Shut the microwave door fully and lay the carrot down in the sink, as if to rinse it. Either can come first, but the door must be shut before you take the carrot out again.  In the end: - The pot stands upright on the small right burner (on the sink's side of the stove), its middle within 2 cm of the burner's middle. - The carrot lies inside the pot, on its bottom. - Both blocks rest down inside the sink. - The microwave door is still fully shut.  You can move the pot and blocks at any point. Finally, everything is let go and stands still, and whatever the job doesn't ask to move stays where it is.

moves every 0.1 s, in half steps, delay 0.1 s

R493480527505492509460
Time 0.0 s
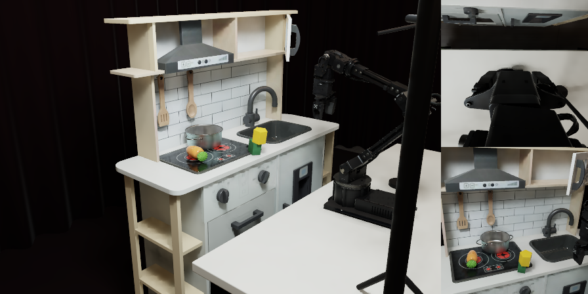C518 R570580555497599510432505427051

R487460554510486518460
R485440590513484523463
R486430613516476526482
R490426622517476528500
R492428621516476526500
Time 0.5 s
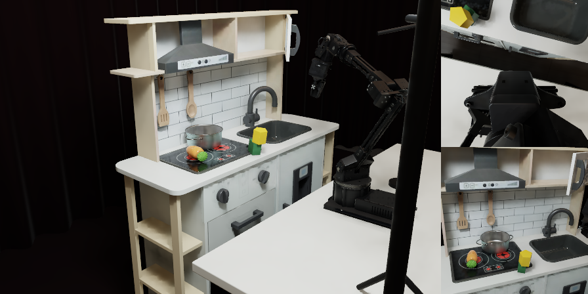C518 R566567573475595518452504412000

R492430619516476525500
R491432617518474524500
R488438614520474523500
R484440613521476523500
R456464584513494517500
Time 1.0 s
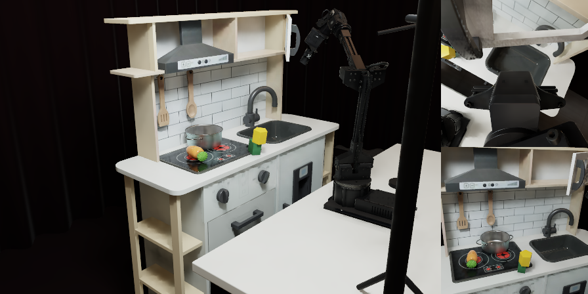C518 R561546602447580528475517405000

R432490558504510513500
R417502529498520513500
R412508512493526512500
R408510513494532516500
R408510519495538518500
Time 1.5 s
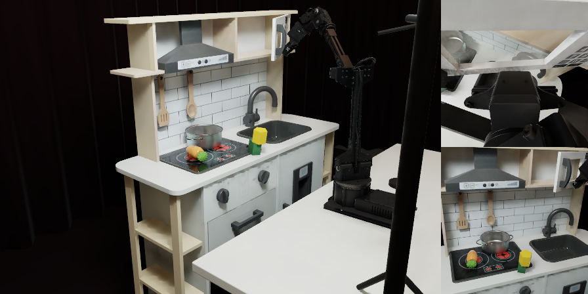C518 R547543614444572540456515412000

R419498522499534519500
R426486524506530519500
R442494523504520513500
R455498516502510508500
R475502507499506504500
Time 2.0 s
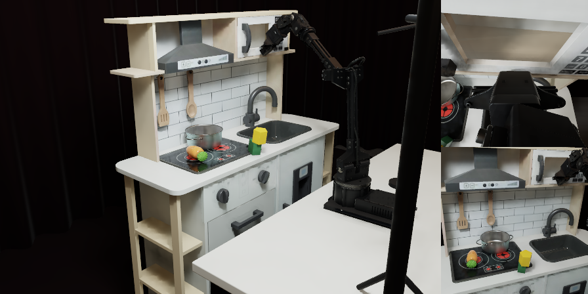C518 R532542620449564557430508429000

R483502505
R495506497
R510508491497500503500
R508500491
R503496497
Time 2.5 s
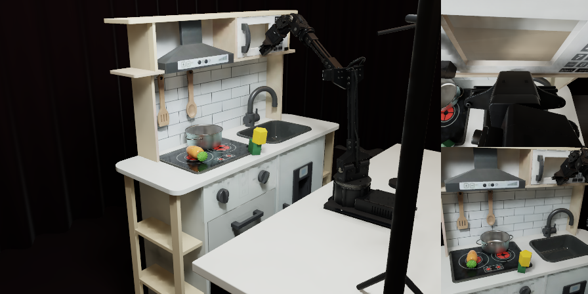C518 R532543620449564557429506430000

R501494498
R501494496
R501494498
R501494498
R501494498
R499494496
R501494498
R501494498
R501496498
R499494498
R499494498
R499496498
hold
R506508471497498497500
R513516444496498493500
R522526406490498488540
R531536380483500484540
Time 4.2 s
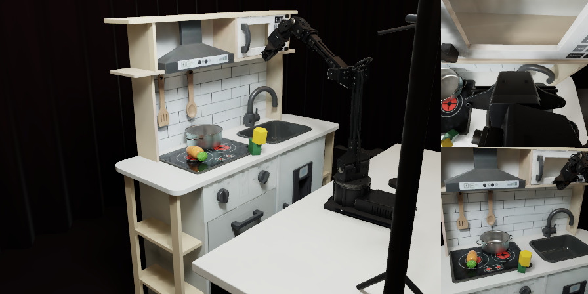C518 R534548614452569554430506429005

R517540368478500483540
R505544369477500480520
R483552374474496476507
R470556378471494473500
R459570385468494470500
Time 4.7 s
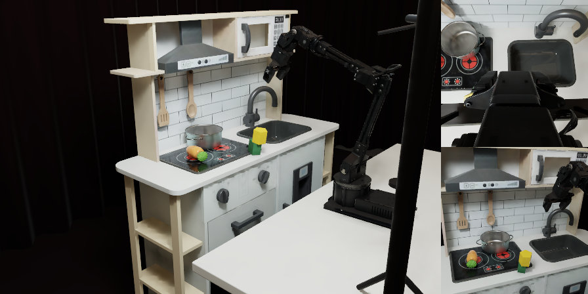C518 R536561584467586538428503430050

R453582391467496468500
R456590401471494473500
R458598408473492479500
R475584437481496485500
R486564460488496489500
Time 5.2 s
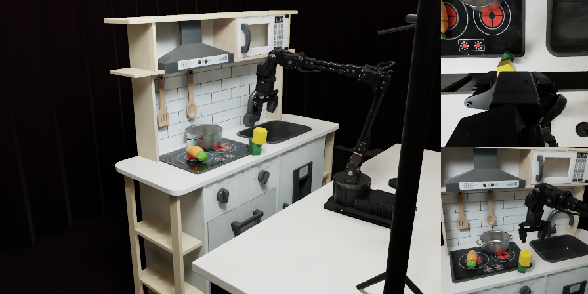C518 R527581561487598514430501429050

R495532485494500495500
R499510496
R500498500
R499494502501502502500
R499496502
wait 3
R499516502500504500500
R498532507
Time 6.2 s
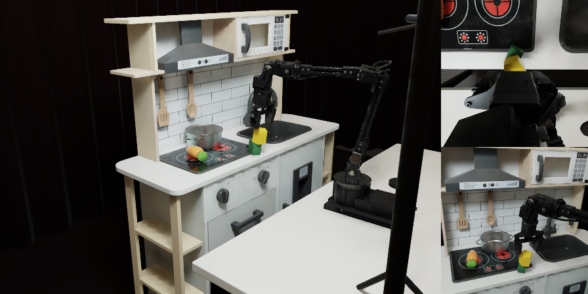C518 R526587558489599511430500428050

R499542511499504498500
R500544513499506498500
R500538508
R502530506
R501518504501502498460
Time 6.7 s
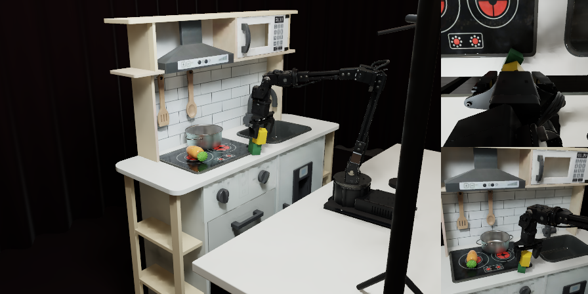C518 R525596559489599511429500429050

R501506504502502499460
R501504502500502500463
R499504502500502500463
R501502502500502500463
R499478504
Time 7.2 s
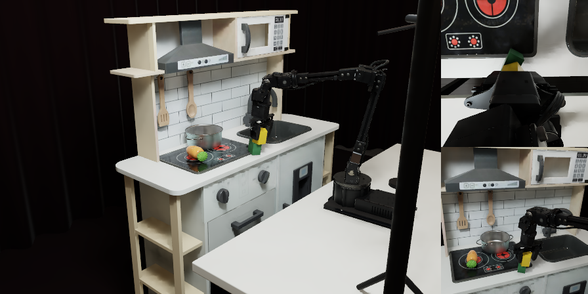C518 R525597559489599511429500429038

R500456506501502502490
R501456504
R502464501
R502486499500500500490
R501502496500498500490
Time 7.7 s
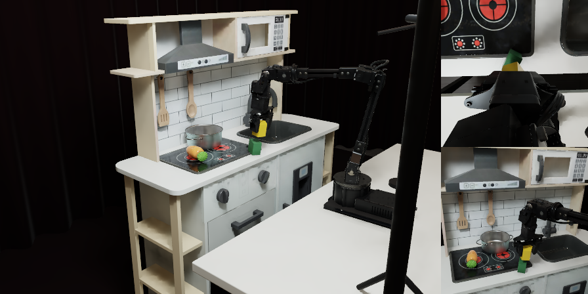C518 R525591560490599511428500430038

R501504496
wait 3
R514506525
R523514549497500497490
R538514591496506499490
R546514620496506501490
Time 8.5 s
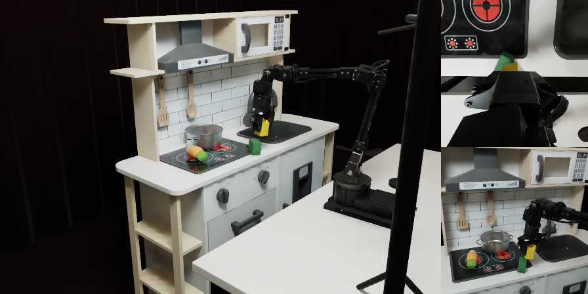C518 R528592565490599510431500428038

R558520631497510497490
R562524630496510495490
R562530625492508494490
R563534621489508493490
R559544622491508492490
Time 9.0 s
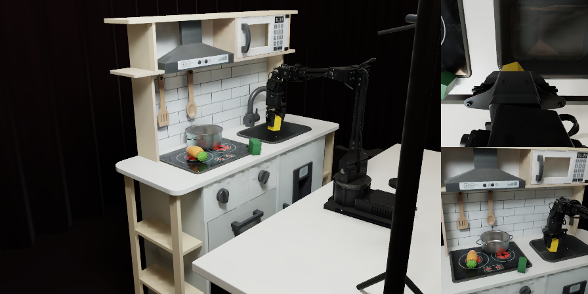C518 R541597595494600507431500428038

R554552619491506492490
R541566615491506490490
R529578612491504490490
R509588593493502492490
R496590576496502495490
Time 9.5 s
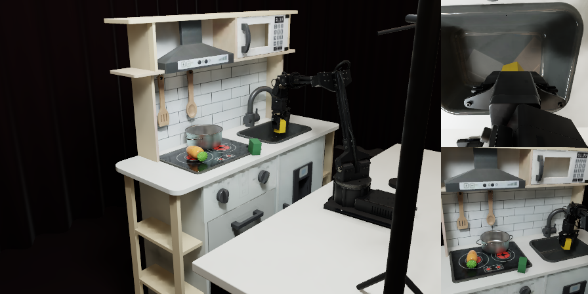C518 R549612626499600502429501430038

R494576537494500495490
R502564508493500496490
R506534498497500497514
R504508501499500498514
R500500500500500500512
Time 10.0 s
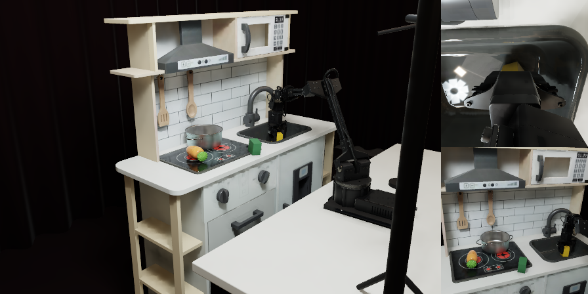C518 R548622631500600500429500430049

R492494500
R494496500
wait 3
R500466500502502501500
R498434499502504501500
R482406476503508503496
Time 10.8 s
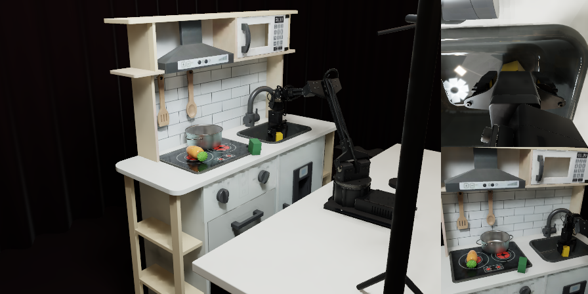C518 R548619630500600499428500430050

R470388455506510507500
R460412420508512506500
R455442397509514508500
R456462380506514507500
R455468376509516508500
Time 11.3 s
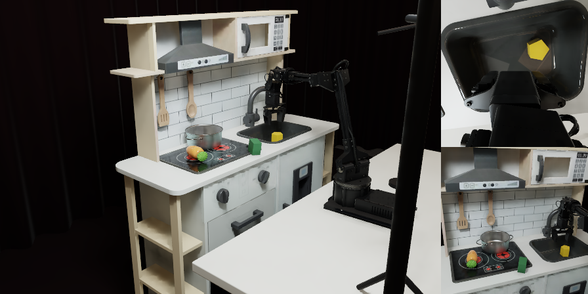C518 R541601614498600503419500442047

R457470375511516507500
R455472376510514505500
R454474374509512508500
R453478372507512508500
R456482373507512508500
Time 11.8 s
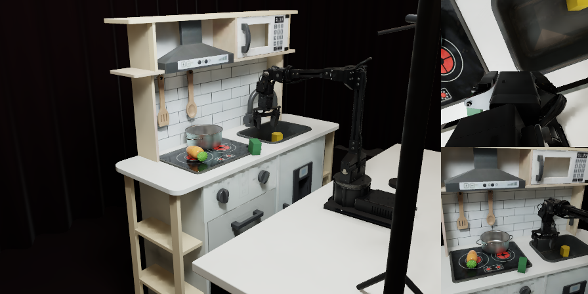C518 R531596584494599509408498460047

R454486374507512510500
R465498402504506507500
R474508428504500505500
R488508466
R497502489
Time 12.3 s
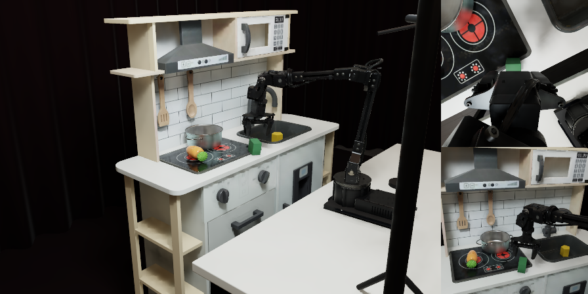C518 R522595561490599513404495471047

R500498500
R501498502500500500500
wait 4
R499518502500502500500
R498538509
R499546511
R499550511499502496500
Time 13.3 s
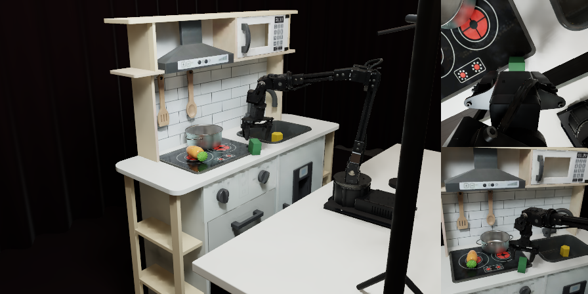C518 R521599560489598513405493470047

R501542510
R502534508
R501518504499502498460
R502510506499502498460
R501506504500502500468
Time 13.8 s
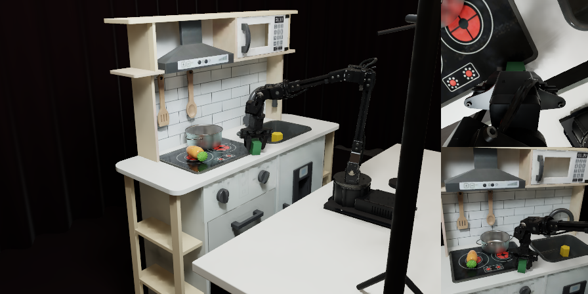C518 R521606561490599513405494470029

R501504504500502500475
R501506504500502500475
R501504504500502500475
R502482506
R500458508
R502458506501502502490
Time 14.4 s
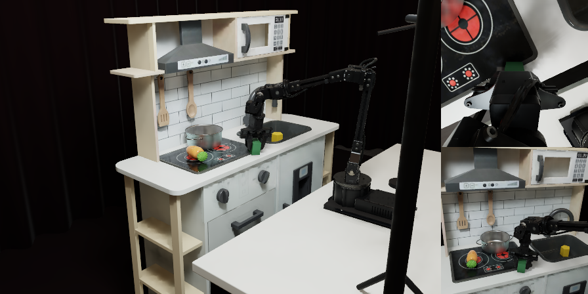C518 R521605561491599513404495471026

R501464502
R501486498500498500490
R498504494
R501508496
R501504496
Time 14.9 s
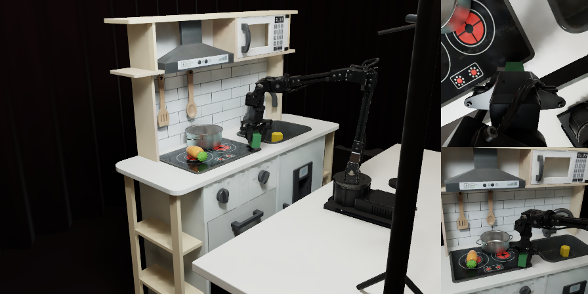C518 R521600562491599513404495472026

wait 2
R513494521498498501490
R526490544496498499490
R545492581495500497490
R560496603492500494490
R566494616492500494490
R568494617492500494490
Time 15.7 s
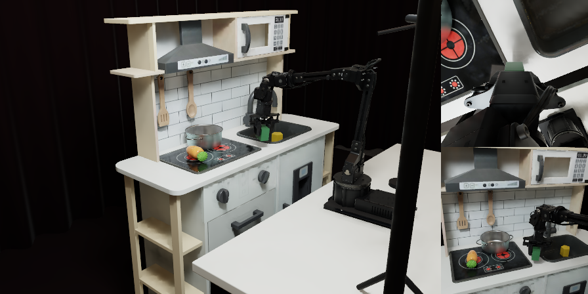C518 R530599577492599510407496463026

R570498617493500496490
R572504616493500496490
R571520612492500494490
R571534610492500494490
R563562600494498493490
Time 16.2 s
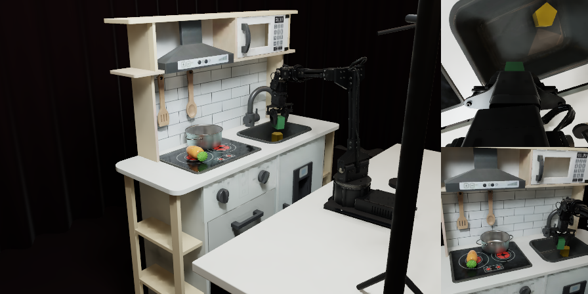C518 R546599605496600505410499457026

R557584594496498495490
R543600560494500495490
R534602531490502495490
R518576511493500496490
R509552503
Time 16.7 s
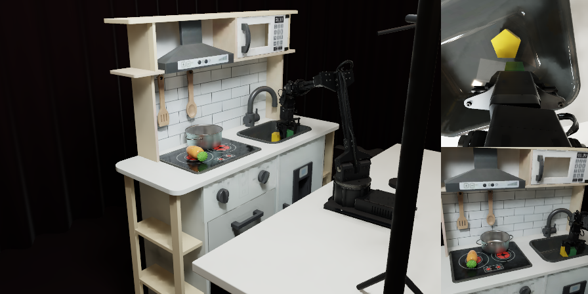C518 R555618621499600501410500456026

R506522500498498499519
R506506500498500499519
R502502499499500498515
R494496502
R496498501
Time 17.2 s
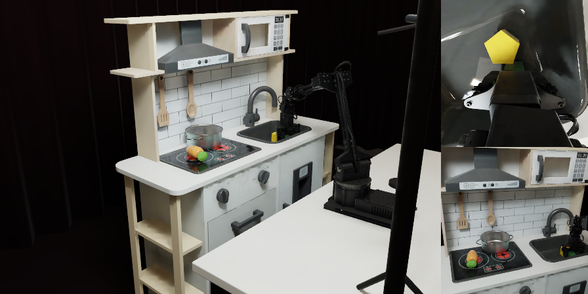C518 R555622621499600501411500455043

hold
hold
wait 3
R502468499500498500500
R500436500502498499500
R489420499504500501508
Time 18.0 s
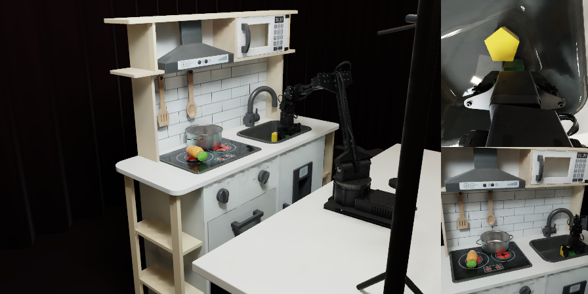C518 R556620621501600498411500455043

R480412489505498503508
R459444460502496501500
R443472434500496500500
R424478412498492501500
R411478404500492500500
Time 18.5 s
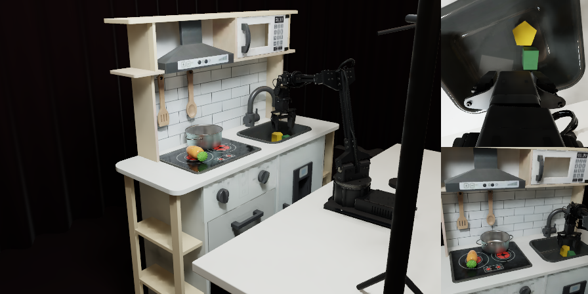C518 R548606613500600500411500455050

R406476401502490499500
R405476399501488502500
R406470401503488503500
R402466404504490505500
R402474402503490503500
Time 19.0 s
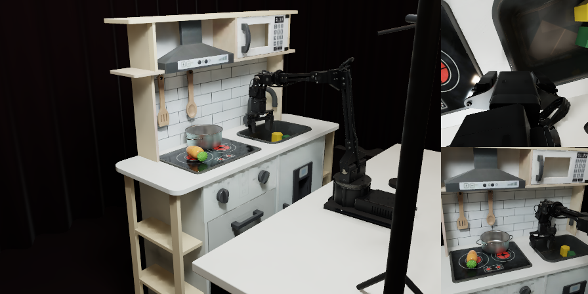C518 R526601590501600500412501453050

R403486399500490500500
R407488398498490499500
R407490398498490499500
R405488399500490500500
R405492397499488498500
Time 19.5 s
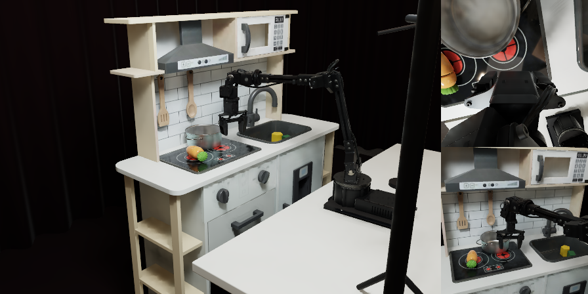C518 R503596567500600501414500450050

R402498404499490498500
R402506408499490498500
R421518438499492496500
R440528466499494496500
R468522491
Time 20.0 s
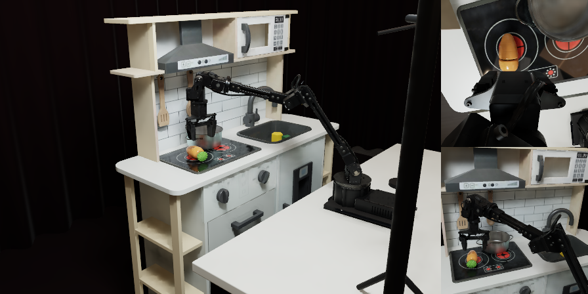C518 R481593548499600501417500444050

R490516501
R500504506
R502498506499502502500
R501498504
hold
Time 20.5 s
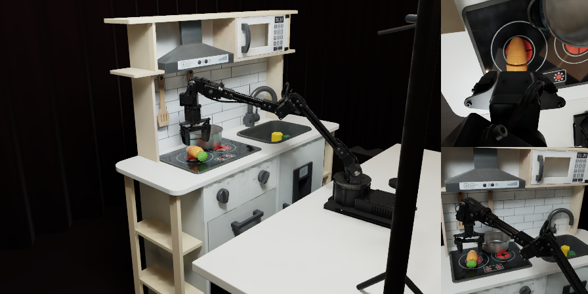C518 R479596547501600500417501444050

R499496504
R499494502
R499496502
R499496502
R499496502
R499496502
R499494502
R499494502
R497496503
R497496503
R499496502
hold
R499496502
R497510509
R494526516500502506500
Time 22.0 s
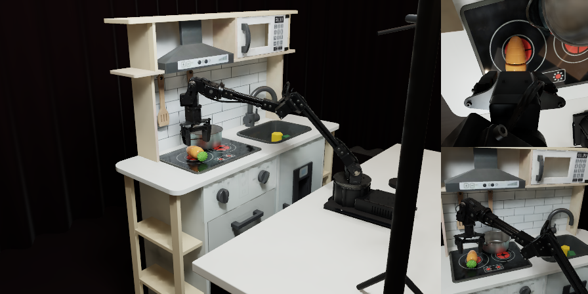C518 R479597547501600500417501444050

R498540515
R503540510
R501530504
R501522502
R499508502501500502460
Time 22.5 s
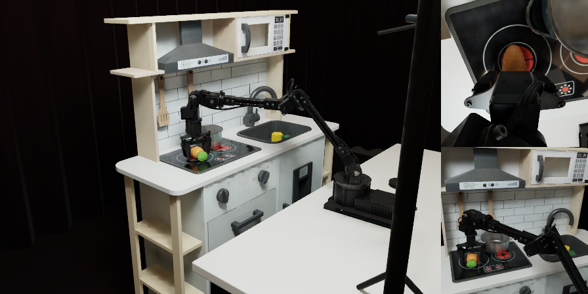C518 R479607549500600500416501445050

R499502502501500502460
R499496502499500502464
R499496502499500502464
R499496502501500502464
R500474506
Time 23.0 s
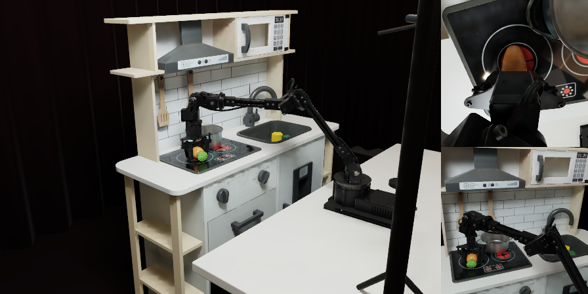C518 R479608549501600500416501445036

R502450506498502501490
R500450506
R497460505
R498488501499500498490
R498504494500498500490
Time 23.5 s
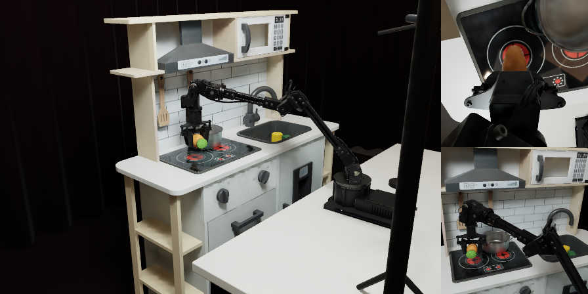C518 R479598550500600500416500446036

R500506494
R501500496
R497496497
R498496499
R498496499
R496496499
R498496501
hold
R496496501
R498496499
R498496499
R498498499
R496494501
R498496499
R514476506
R531456512500500500490
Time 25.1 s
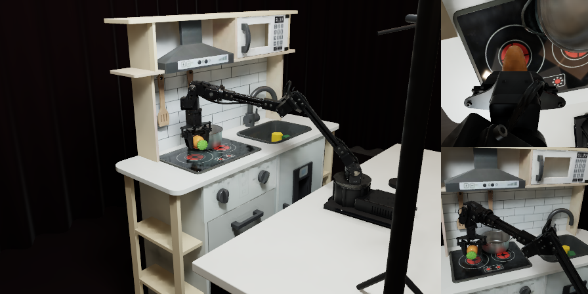C518 R480599549502600500416502446036

R551440533499500504490
R568442553500500508490
R583462582500504508490
R589478595502504508490
R592498598502504506490
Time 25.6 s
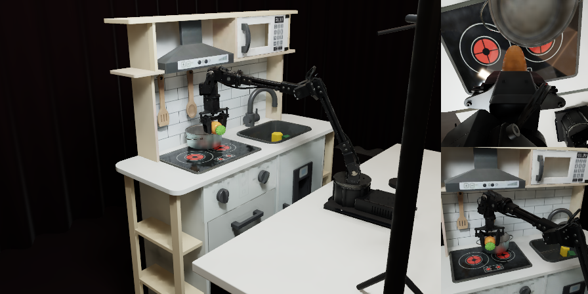C518 R494591560502600500417502444036

R588506599502504506490
R587514601501506504490
R585518602503506503490
R585522602503506503490
R584524600
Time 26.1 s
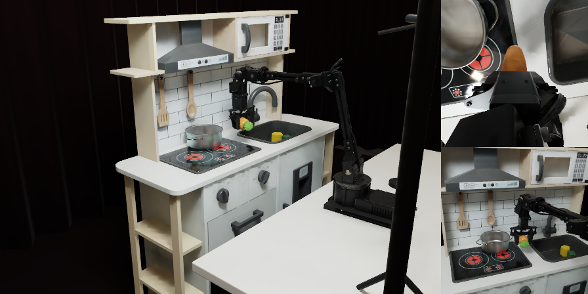C518 R515596584501600500418501443036

R584536600500504500490
R584542600
R573564585498506501490
R565584570498506499490
R542592542
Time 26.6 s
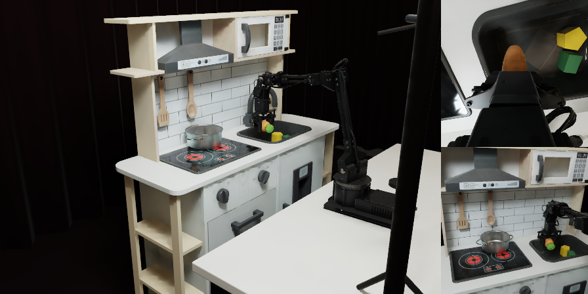C518 R534607606500600501417501444036

R523592520
R511568507
R504544501
R502518501500500500516
R502502501500500500516
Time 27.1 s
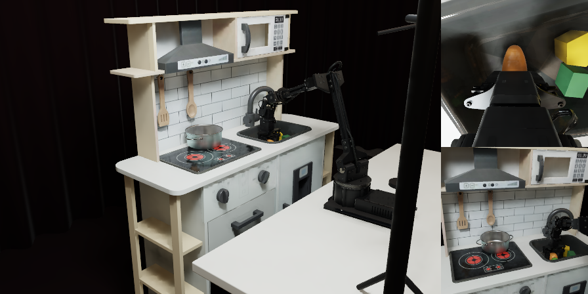C518 R538623610501600500416501445037

R496494501501498502513
R492492500
R494494500
R498496499
hold
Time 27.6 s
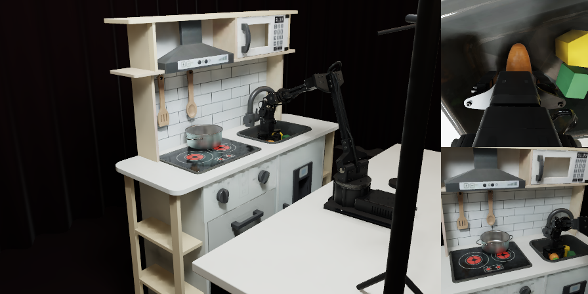C518 R538623610501600500416501445050

hold
R496470501505502503500
R494442502507506504500
R482408495512510505500
R470388484514514504500
R448392465517518507480
R430406454520524511480
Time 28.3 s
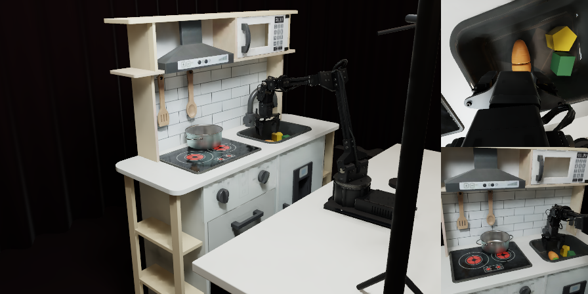C518 R534606608499600505411502455046

R414428442520524513489
R405442434520524513500
R400458430516524512500
R397470426514524512500
R400482432517524514500
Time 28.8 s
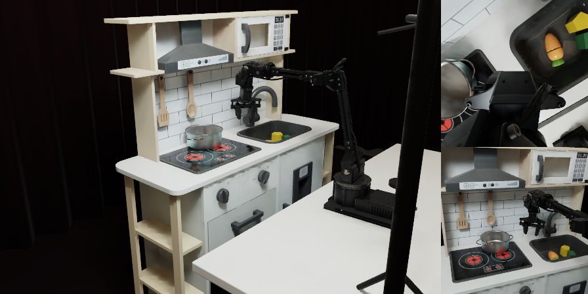C518 R513590595493597524401497483031

R402496431517522514500
R428518448511512509500
R454538466506502505500
R480526489
R495510497500500500500
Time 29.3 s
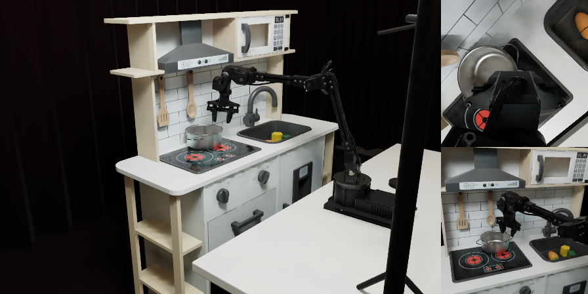C518 R496591583489593534401488498031

R499498502
R499496504501502502500
R501498504
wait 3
R499518502
R501532502
R503544503
R501546502
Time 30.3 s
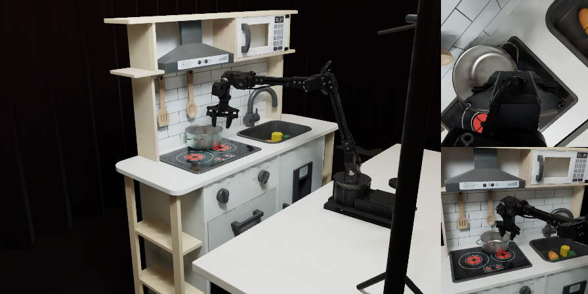C518 R496595583488593534401488499031

R501538502
R501530502
R499518502500500500469
R501510502499500498469
R501506502500500500484
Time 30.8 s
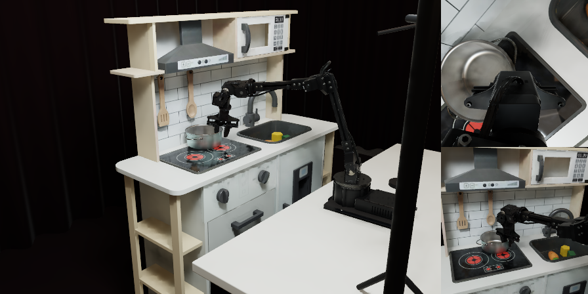C518 R496602583488593535401488499012

R501504502500500500494
R501506502500500500494
R501506502499500498494
R508482491
R516462483
R517462480499498498494
R511462480
R505480490
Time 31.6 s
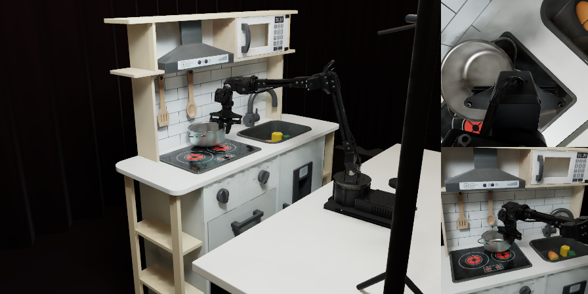C518 R499598582490593534401490500007

R499496502501500504494
R499500502
hold
hold
R498496501
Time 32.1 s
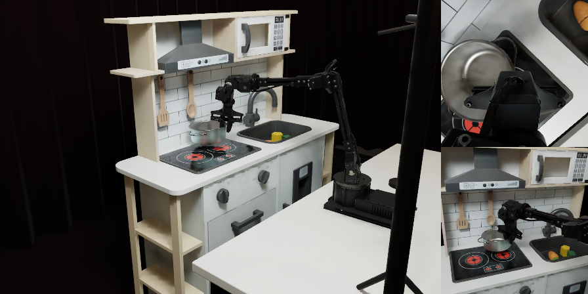C518 R499597581490593534401490500007

hold
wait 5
R509496502499492502494
R520496503497482503494
R533494499499470502494
R544494499501464502494
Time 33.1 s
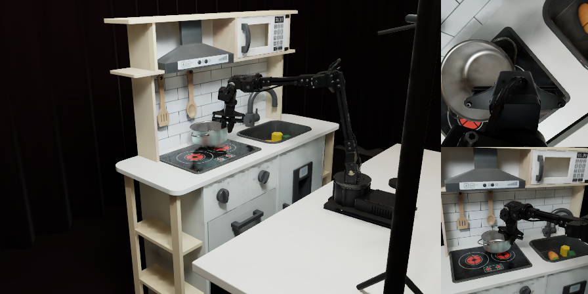C518 R501598580486594532401489488007

R541500498501468504494
R531508499501474504494
R518520503500488500494
R507528504
R503514503500500500522
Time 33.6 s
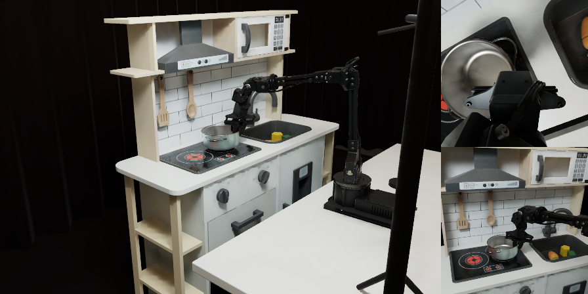C518 R508600580477593528407488465007

R503498503499500498522
R500496500499500498515
R499502496
R498502499
hold
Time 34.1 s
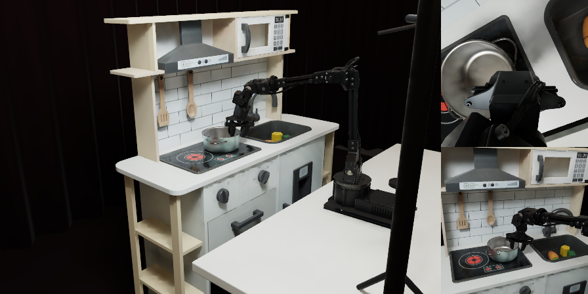C518 R508601580477593528407488465027

hold
hold
hold
R502504499
hold
hold
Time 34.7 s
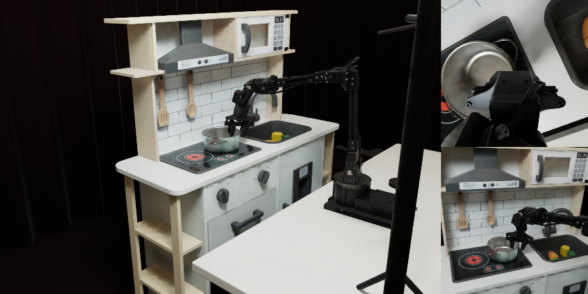C518 R508601580477593528407488465027

R502470499
R502438499501500502500
R514442519501496502524
R533458534498494499524
R563496565493492490513
R587522589491488484500
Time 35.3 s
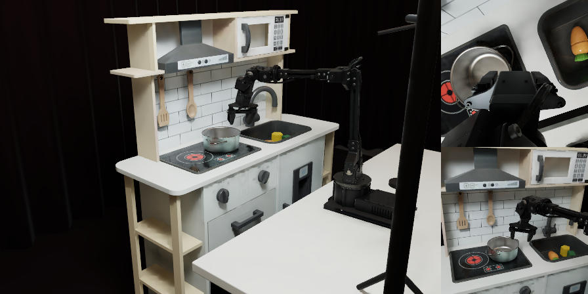C518 R512591583478594526409490459049

R598538598490490482500
R599548600489490484500
R588574591490490486500
R583592584490492488500
R558588554493496492500
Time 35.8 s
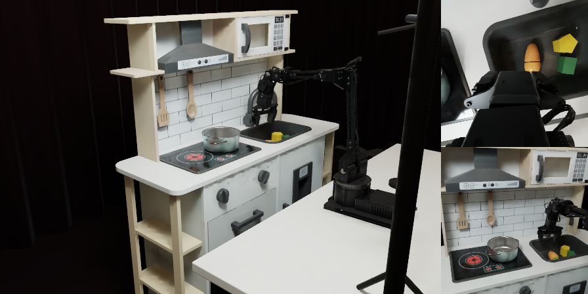C518 R533601606487598518416499445050

R534576530494500495500
R512542511
R500514500
R498500501
R496500499500498500500
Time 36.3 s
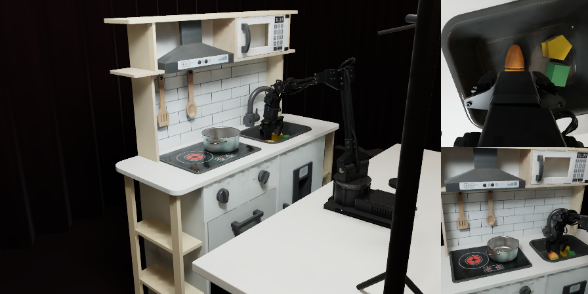C518 R539612611490598515418500443050

R498502499
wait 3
R500522500
R500540500500502500500
R502552499
R504558499
R503548497
R501536498
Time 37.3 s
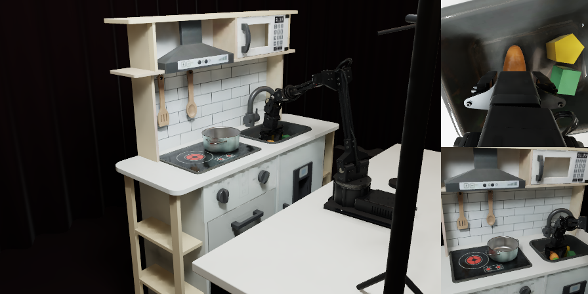C518 R538621612490598515418500443050

R502520499499502498460
R502510499499502498460
R500506500500500500464
R499506498498500501465
R502506499500502500465
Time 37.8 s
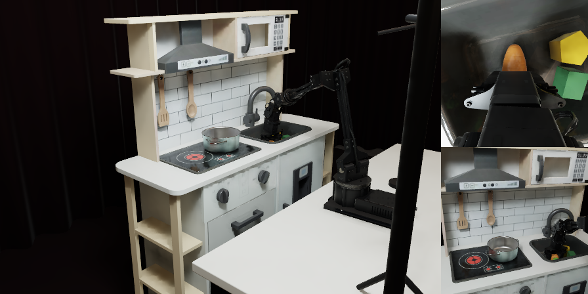C518 R539623612490598515417500444036

R502506499500500500465
R501466502
R499426502502502501490
R500420500
R499422504
R500466500500500500490
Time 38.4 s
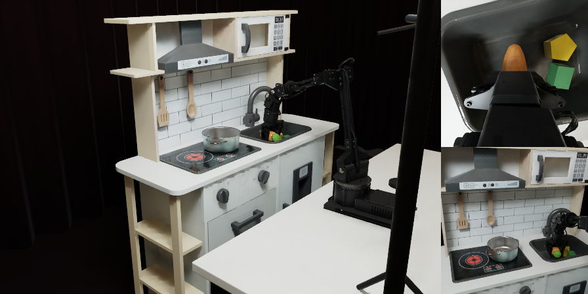C518 R539612611491598514417500444036

R499502498
R501510498
R502504499
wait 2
R489474491500496500490
R478448483502492501490
R456428463502484501490
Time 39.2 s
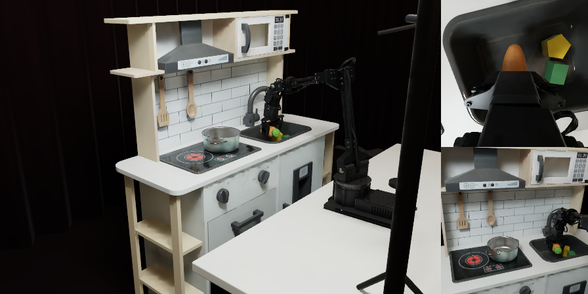C518 R538610611491599513418500443036

R435416444504478501490
R418428427504474499490
R411440418502472499490
R405460413500470500490
R403474414499468498490
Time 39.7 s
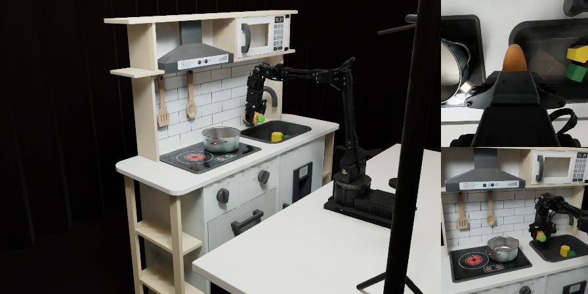C518 R521593596489599512430501429036

R403484412499468498490
R402496410499468498490
R421526423501470498490
R436556438502472499490
R461572461500480500490
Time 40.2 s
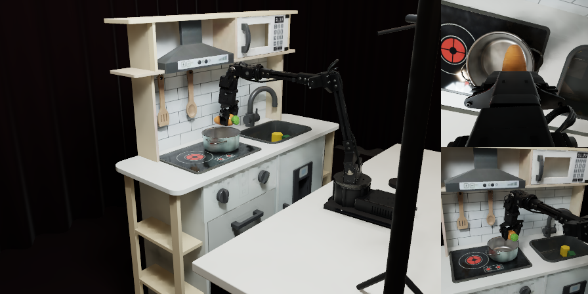C518 R498593576484598510451501413036

R480584477498484499490
R493564490498490499490
R499542496
R498518494500498500516
R496502495500498500516
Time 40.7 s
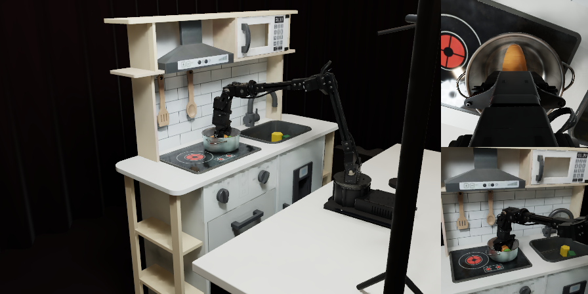C518 R497606574485599508457501410036

R498496501501502502513
R499492504
R501494504
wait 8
R503474497501502502500
R507448494
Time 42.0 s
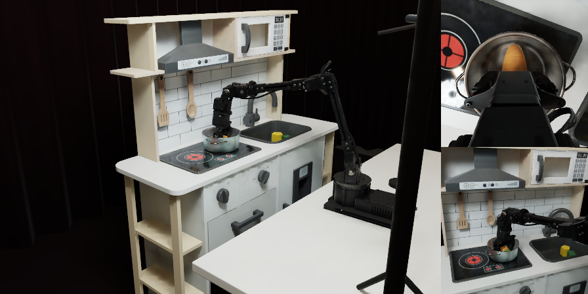C518 R497606574485599508457501410050

R519416486
R527400479
R541426471501500502500
R548456465500500500500
R549476467
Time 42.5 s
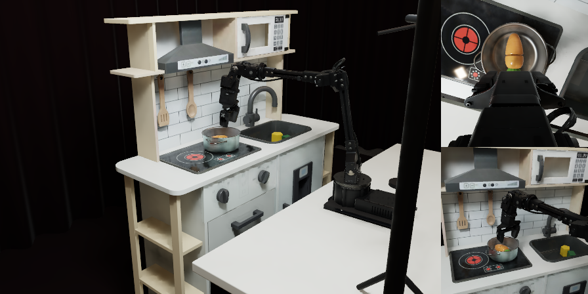C518 R505588569484598509456501410050

R540484473
R522490489501500502500
R507494502
hold
hold
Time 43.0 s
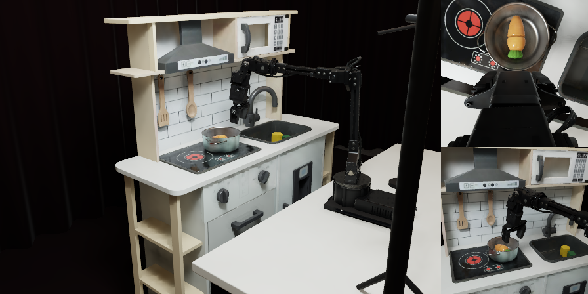C518 R509585566484598509456501410050

hold
hold
hold
hold
hold
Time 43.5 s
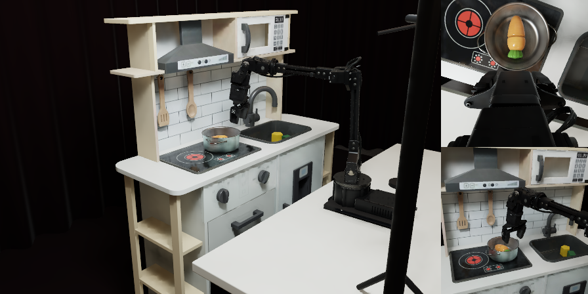C518 R509585566484598509456501410050

hold
hold
hold
hold
hold
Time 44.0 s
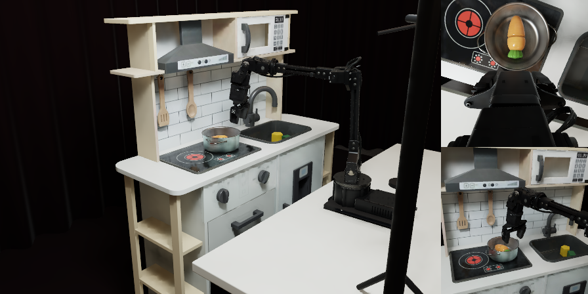C518 R509585566484598509456501410050

done
